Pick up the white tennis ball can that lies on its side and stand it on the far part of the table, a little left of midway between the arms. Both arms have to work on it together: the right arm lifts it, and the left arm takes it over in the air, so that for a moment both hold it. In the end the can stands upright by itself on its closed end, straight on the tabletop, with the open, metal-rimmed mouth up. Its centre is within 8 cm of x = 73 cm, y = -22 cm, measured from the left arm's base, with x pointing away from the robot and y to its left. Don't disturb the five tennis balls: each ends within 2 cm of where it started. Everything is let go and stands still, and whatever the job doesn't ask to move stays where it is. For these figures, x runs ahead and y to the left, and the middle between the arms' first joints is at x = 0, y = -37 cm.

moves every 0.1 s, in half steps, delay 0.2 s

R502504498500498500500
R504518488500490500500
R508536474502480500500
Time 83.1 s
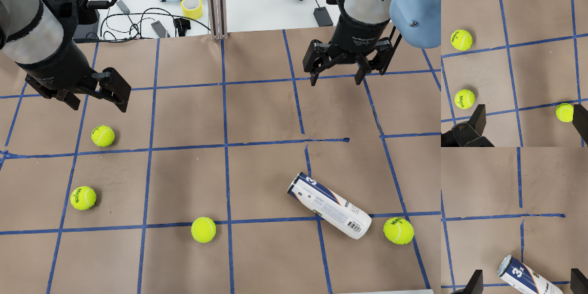C564 R553626346500600495600501500087 L439611324504600507599497490087

R515560456502468502500
R521582438504456502500
R525604418504446502500
R528624398504436502500
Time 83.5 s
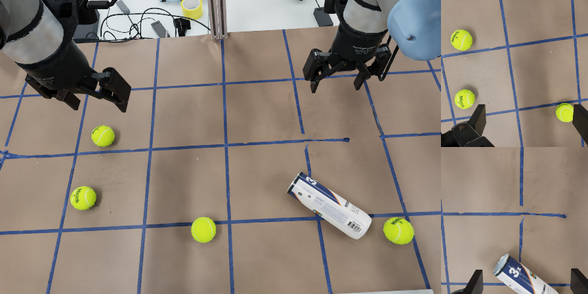C564 R554632343500600495600501510087 L439611324504600507599497490087

R528638382504430502500
R528648366504424502500
R529652356506422502500
R525650348506422502500
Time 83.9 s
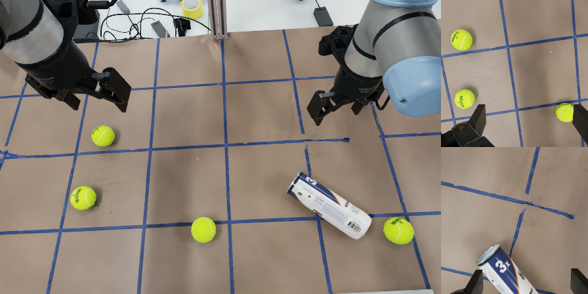C564 R557649328500600497592502540087 L439611324504600507599497490087

R523644348506426502500
R519634354504432500500
R514618368504440500500
R510596388502450500500
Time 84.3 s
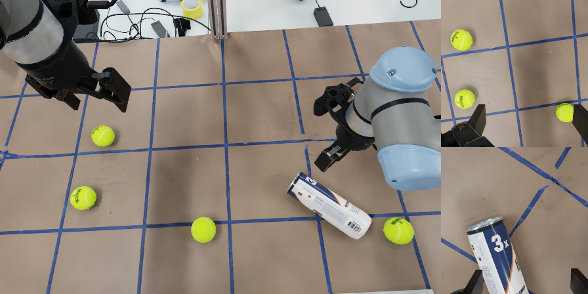C564 R560665313500600499577501564087 L439611324504600507599497490087

R508570416502462500500
R505546444502476500500
R503526468502486500500
R502514484502492500500
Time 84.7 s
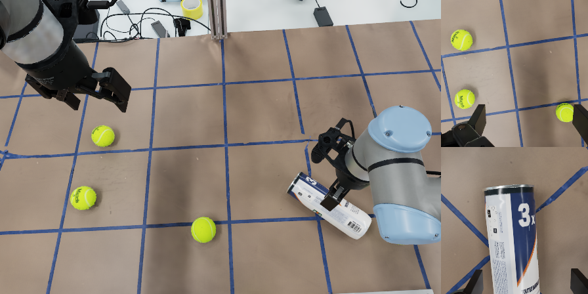C564 R561676299500600500562500578087 L439611324504600507599497490087

R500506492
R500502496
hold
hold
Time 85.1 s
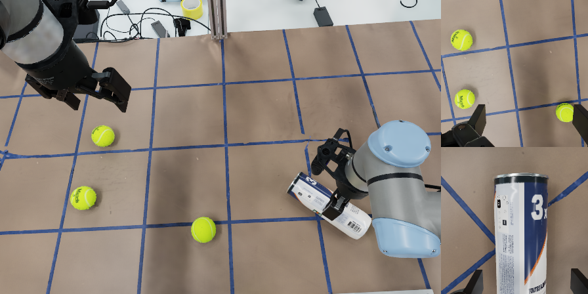C564 R561677298500600500560500580087 L439611324504600507599497490087

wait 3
R498508502
R498516500
R496524500
R496532498
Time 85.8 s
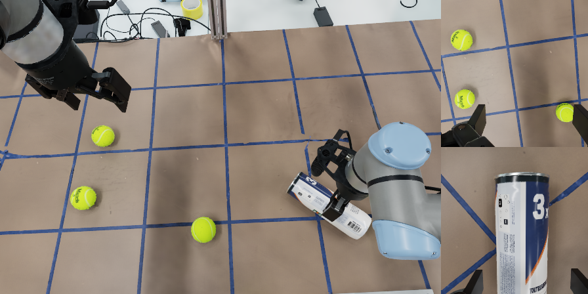C564 R561678298500600501560500580087 L439611324504600507599497490087

R496538498498502500500
R496540498
R498542498
R498542498
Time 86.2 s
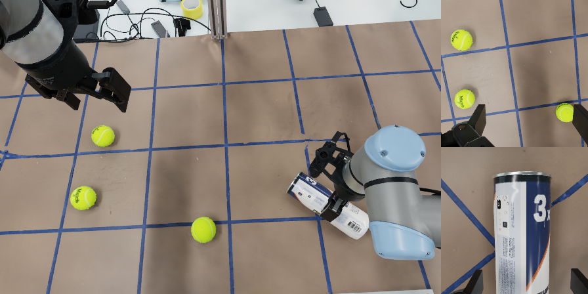C564 R561681298500600500561500580087 L439611324504600507599497490087

R498540498
R500538498
R500534498
R500530498
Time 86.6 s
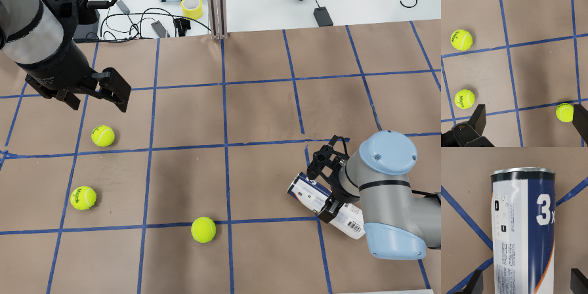C564 R561686298500600500561500579087 L439611324504600507599497490087

R500528498
R500526498
R500524500
R500522500
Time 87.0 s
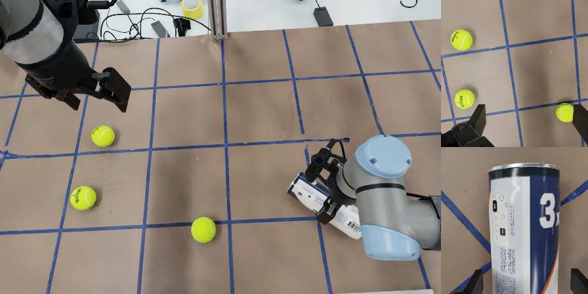C564 R561690298500600500561500579087 L439611324504600507599497490087

R500520500
R500518498
R500516498
R500514498
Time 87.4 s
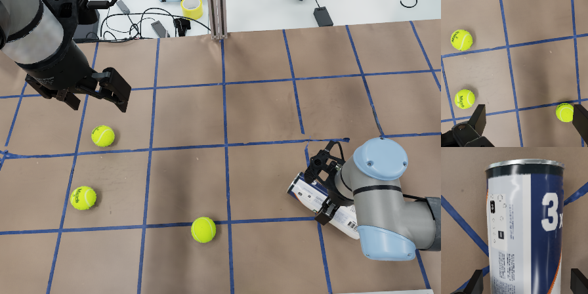C564 R561692298500600500561500579087 L439611324504600507599497490087

R500512498
R500512498
R500510498
R500510498
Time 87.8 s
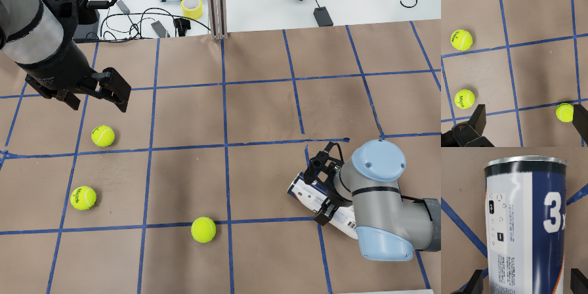C564 R561693298500600500561500579087 L439611324504600507599497490087

R500510500
R500510500
R500510500
R500510498
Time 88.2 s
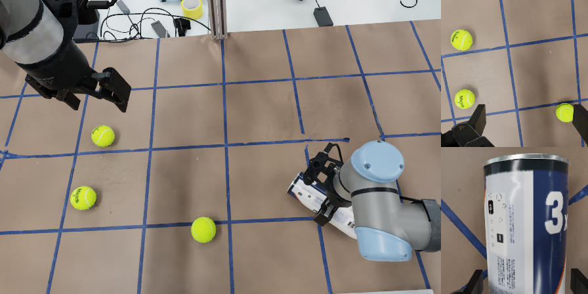C564 R561694298500600500561500579087 L439611324504600507599497490087

R500510498
R500510498
R500510498
R500508498
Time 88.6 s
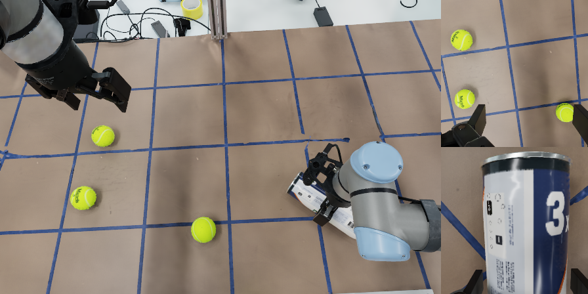C564 R561695298500600500561500579087 L439611324504600507599497490087

R500506498
R500504498500500500460
R500504500500500500460
R500502500500500500460
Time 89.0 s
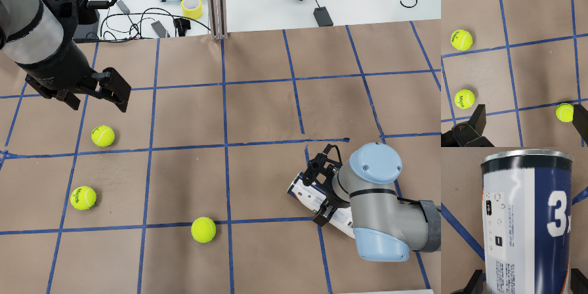C564 R561696298500600500561500579087 L439611324504600507599497490087

hold
R500502500500500500460
R500500500500500500460
R500500500500500500460
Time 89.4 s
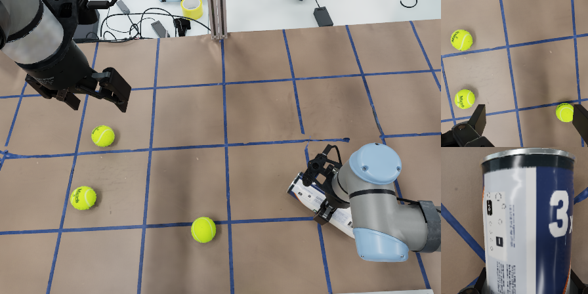C564 R561697298500600500561500579074 L439611324504600507599497490087

R500488500500500500460
R500476500
R500464500512510500490
R500456504524522502490
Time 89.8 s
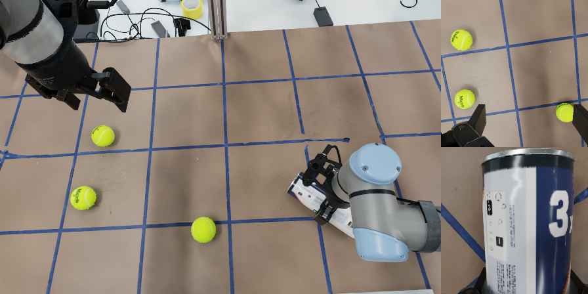C564 R561696297500600500561500579074 L439611324504600507599497490087

R500452504534532505490
R500450504542540507490
R500450504546544507490
R500448504548546507490
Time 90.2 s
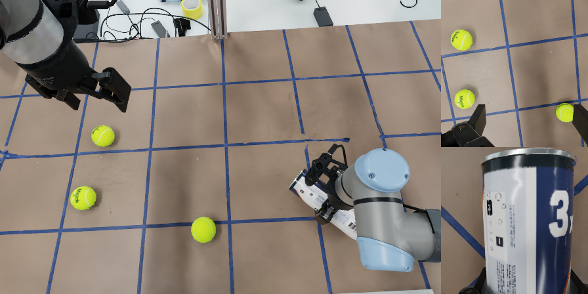C564 R561691298499600510568493573074 L439611324504600507599497490087

R500448504548546507490
R500448504548546507490
R500460504536534507490
R500472502526524504490
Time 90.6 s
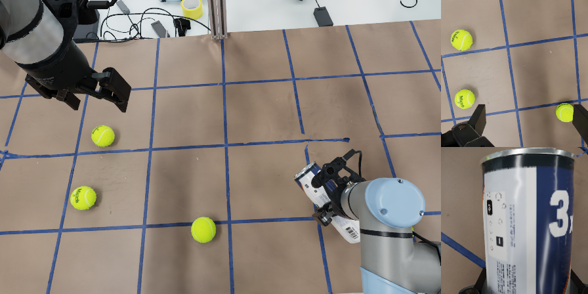C564 R561685298501595531582481554074 L439611324504600507599497490087

R500482502516512502490
R500490500508506502490
R500494500
hold
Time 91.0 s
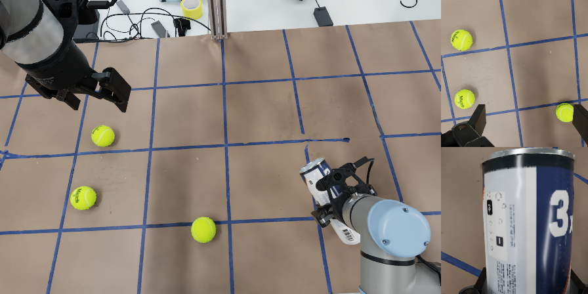C564 R561682299502592539586479546074 L439611324504600507599497490087

hold
hold
hold
R494494514502500502490
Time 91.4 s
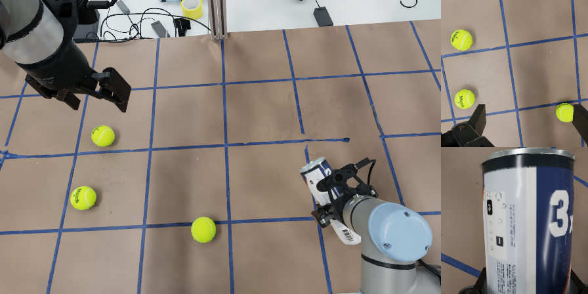C564 R561682299502592540587479545074 L439611324504600507599497490087

R475480548506496506490
R444456601514492514490
R405428664524484524490
R360404721531478535490
R379420688527480531490
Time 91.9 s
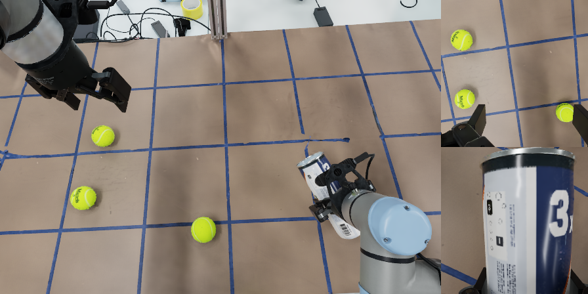C564 R557678306498590543586480546074 L439611324504600507599497490087

R344412717531474537490
R381436660523480528490
R338426693529474537490
R294422716533466545490
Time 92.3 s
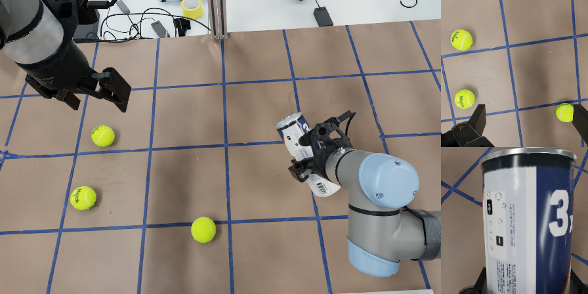C564 R541668331481582553584486552074 L439611324504600507599497490087

R325438679527470537490
R284438690531462543490
R338460633521472532490
R299462638525464538490
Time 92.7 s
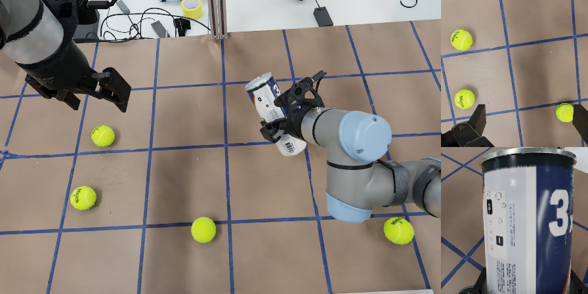C564 R520659354461571559579493561074 L439611324504600507599497490087

R272472632527458543490
R310480603521464534490
R292492590523460536490
R293504568521458536490
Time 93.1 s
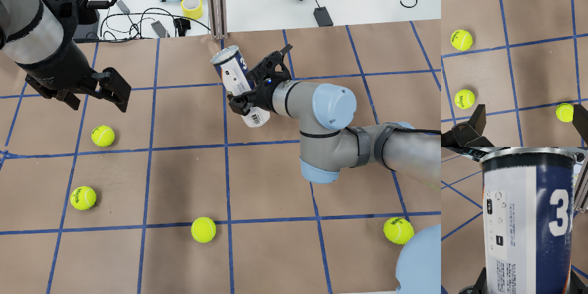C564 R495654371442556559570498571074 L439611324504600507599497490087

R295512552521456534490
R315520533519460530490
R356520517516468524490
R404518506510478516490
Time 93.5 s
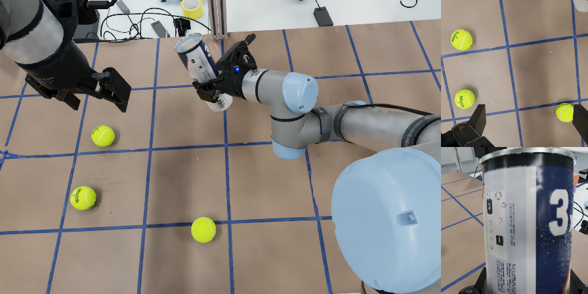C564 R472654380425542552557500582074 L439611324504600507599497490087

R442514501506488508490
R470510499502494504490
R484506500
R492504500
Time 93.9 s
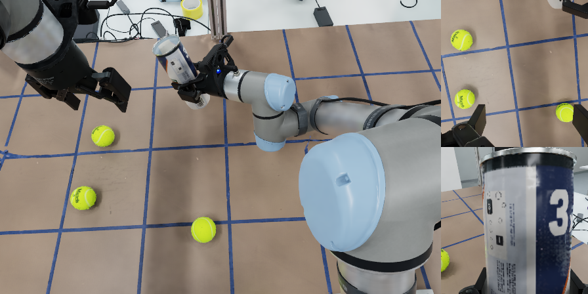C564 R461655381419535547550500587074 L439611324504600507599497490087

R494504500
R496504500
hold
hold
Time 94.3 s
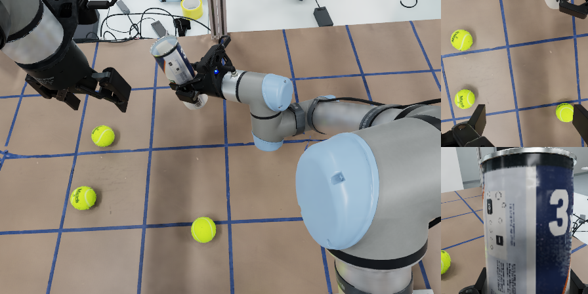C564 R460656381418534546549500587074 L439611324504600507599497490087

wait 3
L502498506
L506494526498506498500
L513490554494510494500
L522486588492518490500
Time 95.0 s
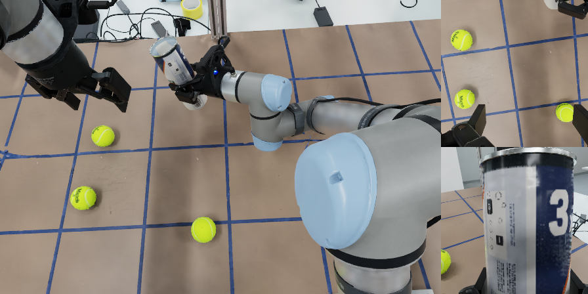C564 R459656381418534546549500587074 L439611326504600507599497489087

L532488621488524486500
L537492651486530484500
L543502673484534480500
L547516687484536478500
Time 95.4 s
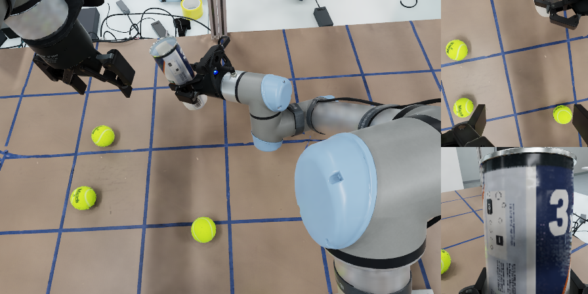C564 R459656380418534546549500587074 L442609336509600503598492482087

L549532691484538476500
L551548687484538474500
L549560677486536474500
L545568659486532474500
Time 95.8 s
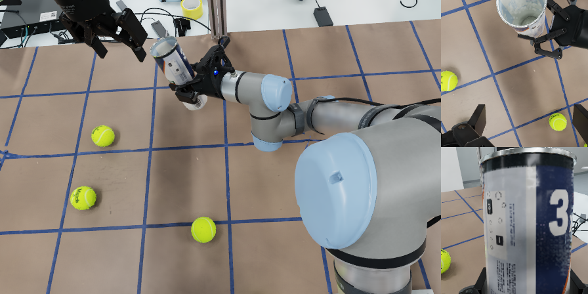C564 R460656380418535546549500587074 L448612361519598493592480467087

L540570637488528476500
L532566609490522480500
L525552578494516486500
L515536548496512490500
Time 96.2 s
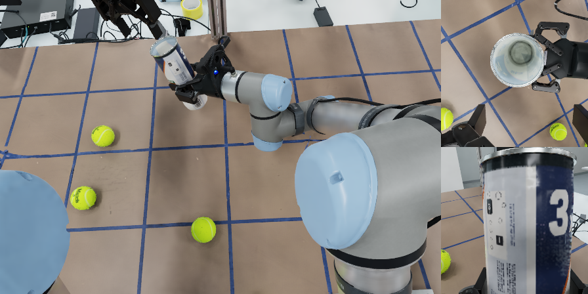C564 R460656381418534546549500587074 L453620379527595485585469457087

L509522528498506494500
L504512514
L502506508
L500502504
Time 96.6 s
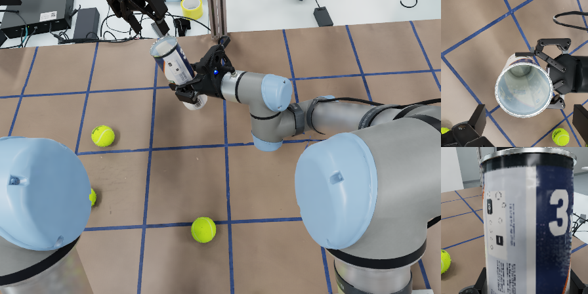C564 R460656381418534546549500587074 L454623383530594483582466454087

hold
hold
hold
hold
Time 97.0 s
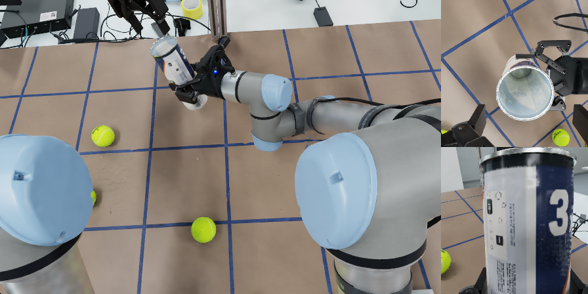C564 R459656380418534546549500587074 L454623383530594483582466454087

hold
L502506500
L504514500
L506520500
L508526500
L510528498
L512528496
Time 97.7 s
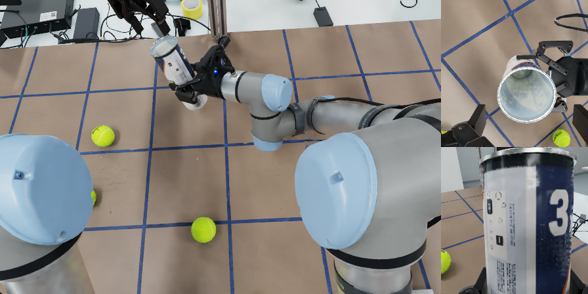C564 R459656380418534546549500587074 L455625384530594483582465455087

L512528496
L512524494
L510522494
L510520494
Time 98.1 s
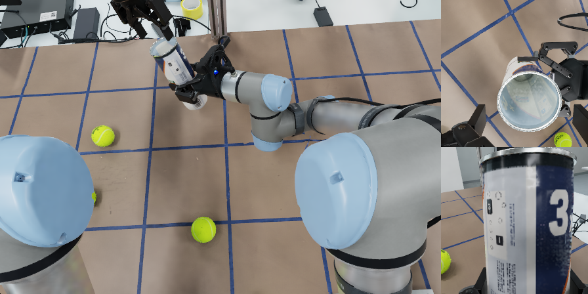C564 R459656380418534546549500587074 L456629384530594483582465455087

L508518494
L508516494
L508514494
L508512496
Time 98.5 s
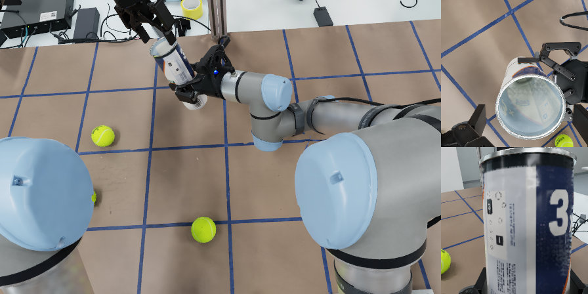C564 R459656381418534546549500587074 L457632383530594483582465455087

L506512496
L506510496
L506510496
L506508496
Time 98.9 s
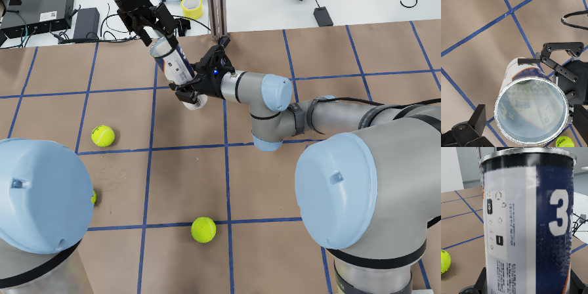C564 R459656381418534546549500587074 L457634383530594483582465455087

L506506496
L504506496
L504504496
L504504496
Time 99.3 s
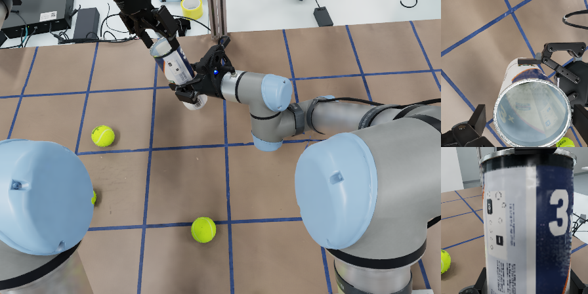C564 R459656381418534546549500587074 L458635383530594483582465455087

L504504496
L504504496
L504504496
L504504496
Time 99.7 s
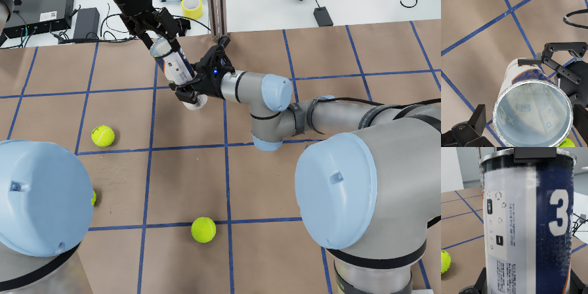C564 R459656381418534546549500587074 L458636382530594483582465455087

L504504496
L504504498
L504502498
L504500498
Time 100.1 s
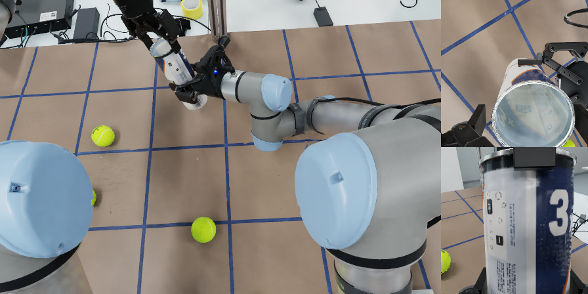C564 R459656381418534546549500587074 L458637382530594483582465455087

hold
L502500498500500500460
L502498498500500500460
L502498498500500500460
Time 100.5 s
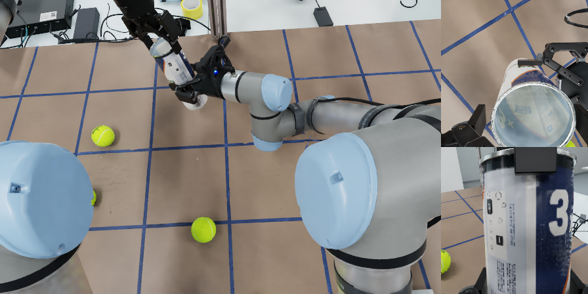C564 R459656381418534546549500587074 L459638382530594483582465455087

hold
L500500500500500500460
L498500500500500500460
L498500500500500500460
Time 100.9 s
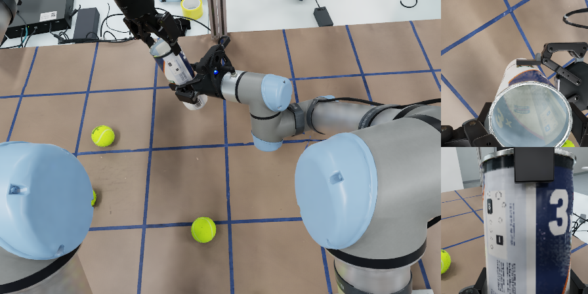C564 R460656381418535546549500587074 L459637382530594483582465455075

R500500500500500500514 L498500500500500500460
R500500500500500500513
R508496496500500500513 L492506504
R516494490500500500513 L486514510502500502490
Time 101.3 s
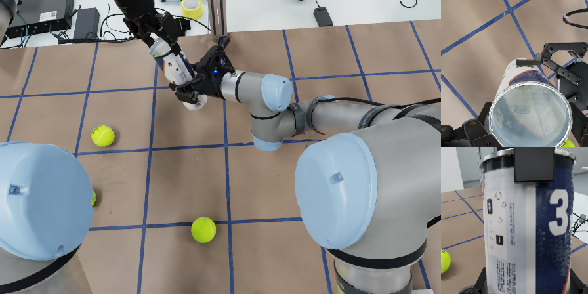C564 R459656381418534546549500587074 L459637382530594483582465455075

R524490486500500500513 L478520514504500508490
R528486485 L474524520508500512490
R530484483 L472530521512500520490
R530484483 L472532521514500524490
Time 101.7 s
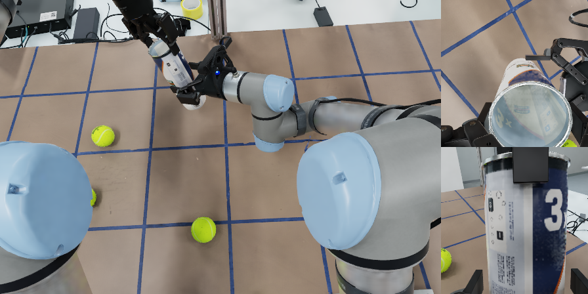C564 R462655379418535546549500587087 L456639383528595484583468454075

R532484483 L474532522515500528490
R532484483 L476530520517500530490
R524488486 L482524516514500524490
R524488486 L484524514514500524490
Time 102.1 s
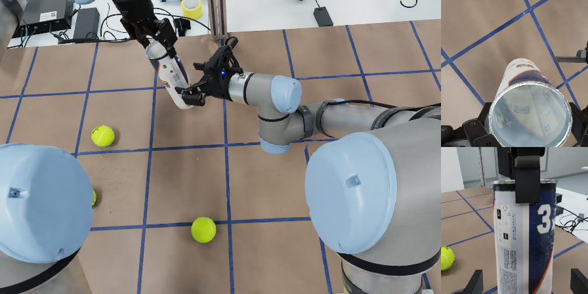C564 R465654377418535546549500587087 L453642385518598489585479452075

R522488486 L486524512514500522490
R520488486 L488522510512500520490
R520488488 L492522508510500518490
R518490488 L494522506510500514490
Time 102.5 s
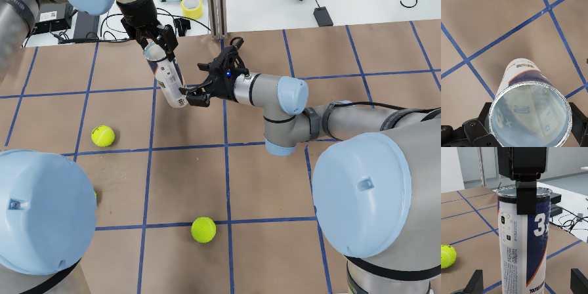C564 R468653376418535546549500587087 L451646387508600495587490452075

R518490490 L494522506508500512490
R516492490 L496520506506500510490
R516492490 L496518504504500508490
R514492490 L498518504
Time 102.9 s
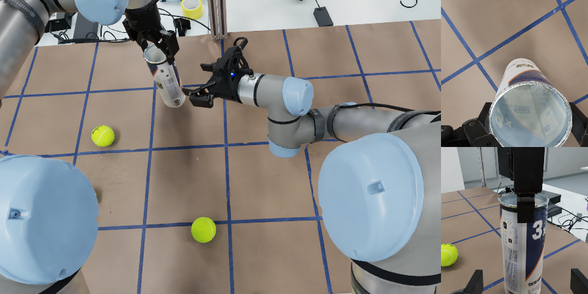C564 R470652375418535546549500587087 L450648387502600498587497451075

R514492492 L500516502
R512492492 L500516502
R510492494 L500516502
R510494494 L500516502
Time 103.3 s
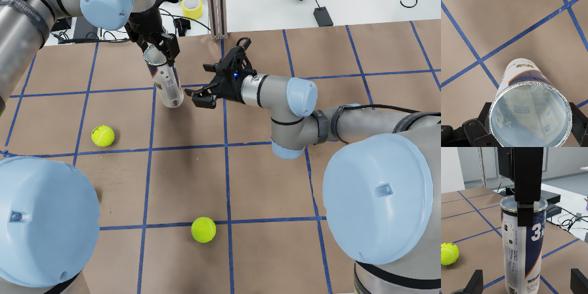C564 R472651374418535546549500587087 L450650388500600499587500451075

R508494494 L500516502
R508496496 L500516502
R506496496 L500514502
R506496496 L500514502
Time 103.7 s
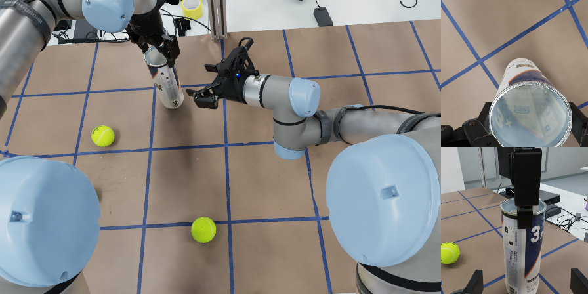C564 R473651373418535546549500587087 L450651388500600499587500451075

R506496496 L500514502
R506494496 L500514502
R508494496 L500514502
R508494496 L500514502
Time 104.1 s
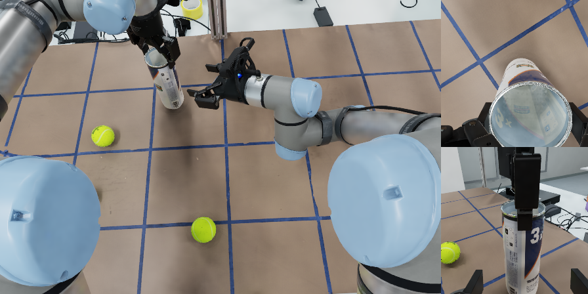C564 R473651373418535546549500587087 L450652388500600499587500451075

R508496494 L500514502
R506496494 L500514502
R506496494 L500514502
R506496496 L500514502
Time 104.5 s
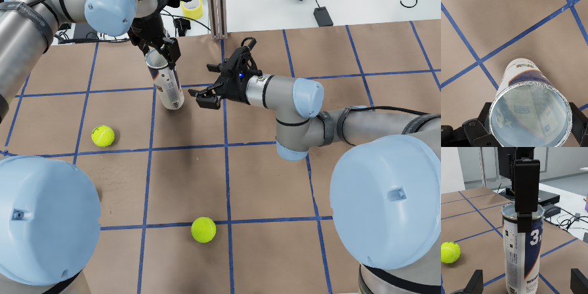C564 R474650372418534546549500587087 L450653388500600499587500451075

R504496498 L500512502
R504496498 L500510500
L500508500
L500506500
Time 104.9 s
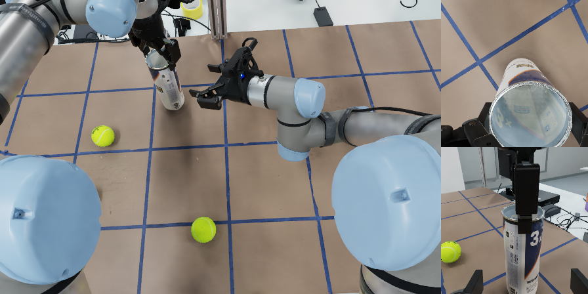C564 R475650372418534546549500587087 L450654388500600499587500451075

L500506502
L500504502
hold
hold
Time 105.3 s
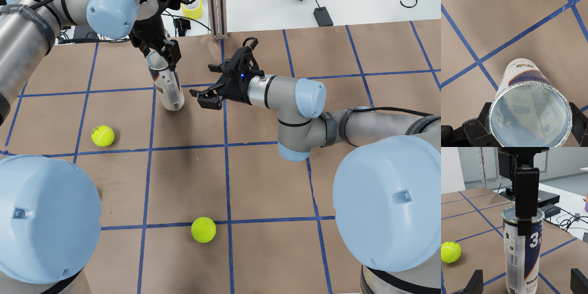C564 R475650372418534546549500587087 L450654388500600499587500451075

hold
hold
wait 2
L500498500502500500514
L500498500502500500513
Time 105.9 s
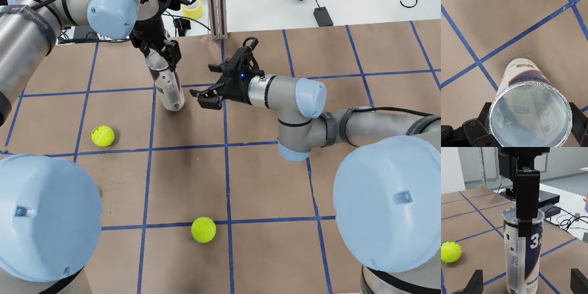C564 R475649372418534546549500587087 L450655388500600499587500451075

L500494498502500500513
L500488498500500500513
L500476498500500500513
L500466498
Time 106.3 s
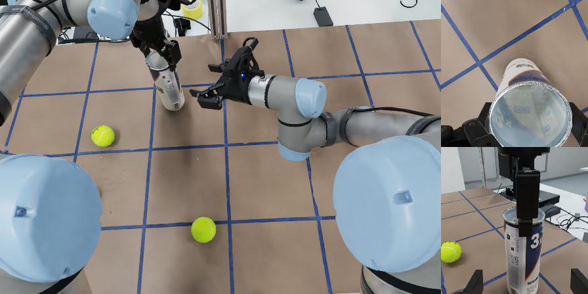C564 R475649372418534546549500587087 L450654388500600500587500451088

L500456500
L500450500
L500448500
L500446500
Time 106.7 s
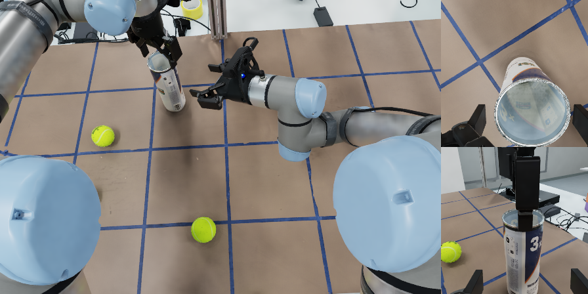C564 R475649372418534546549500587087 L450651388500600499587500451087

L500446500
L500448500
L500460500
L500472500
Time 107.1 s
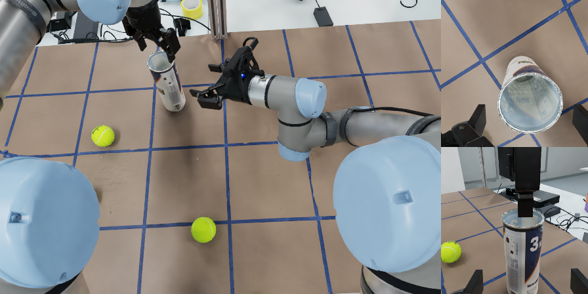C564 R475649372418534546549500587087 L450645388500600499587500451087

L500482500
L500490500
L500494500
hold
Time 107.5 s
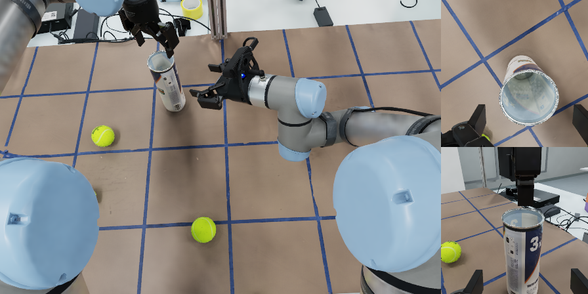C564 R475650372418534546549500587087 L450642388500600500587500451087

hold
hold
hold
hold
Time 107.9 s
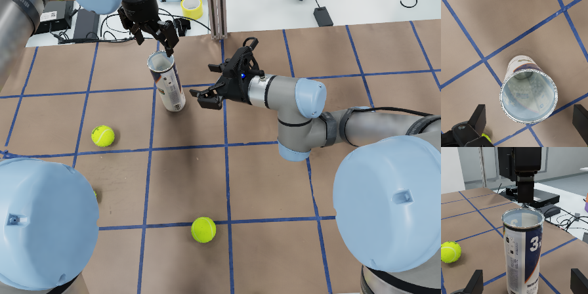C564 R475650372418534546549500587087 L450641388500600500587500451087

hold
hold
hold
hold
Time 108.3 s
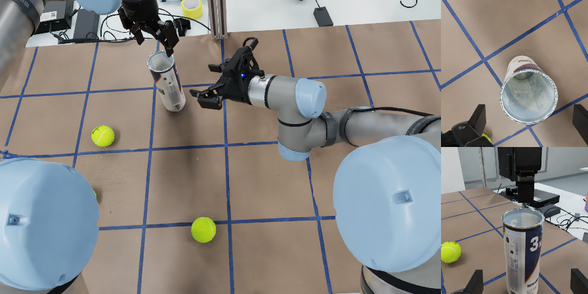C564 R475650372418534546549500587087 L450641388500600500587500451087

hold
hold
hold
hold
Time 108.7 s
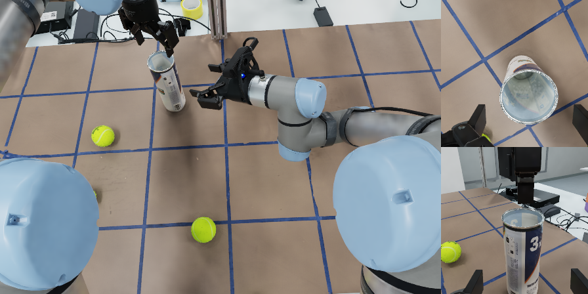C564 R475650372418534546549500587087 L450641388500600500587500451087

hold
hold
hold
hold
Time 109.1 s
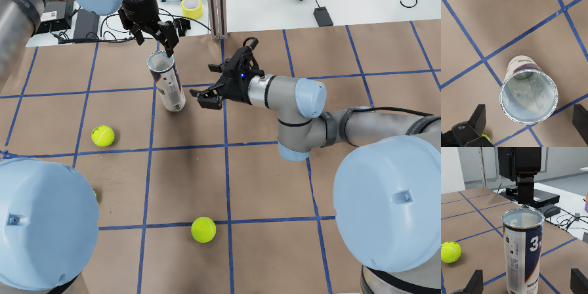C564 R475650372418534546549500587087 L450641388500600500587500451087

done
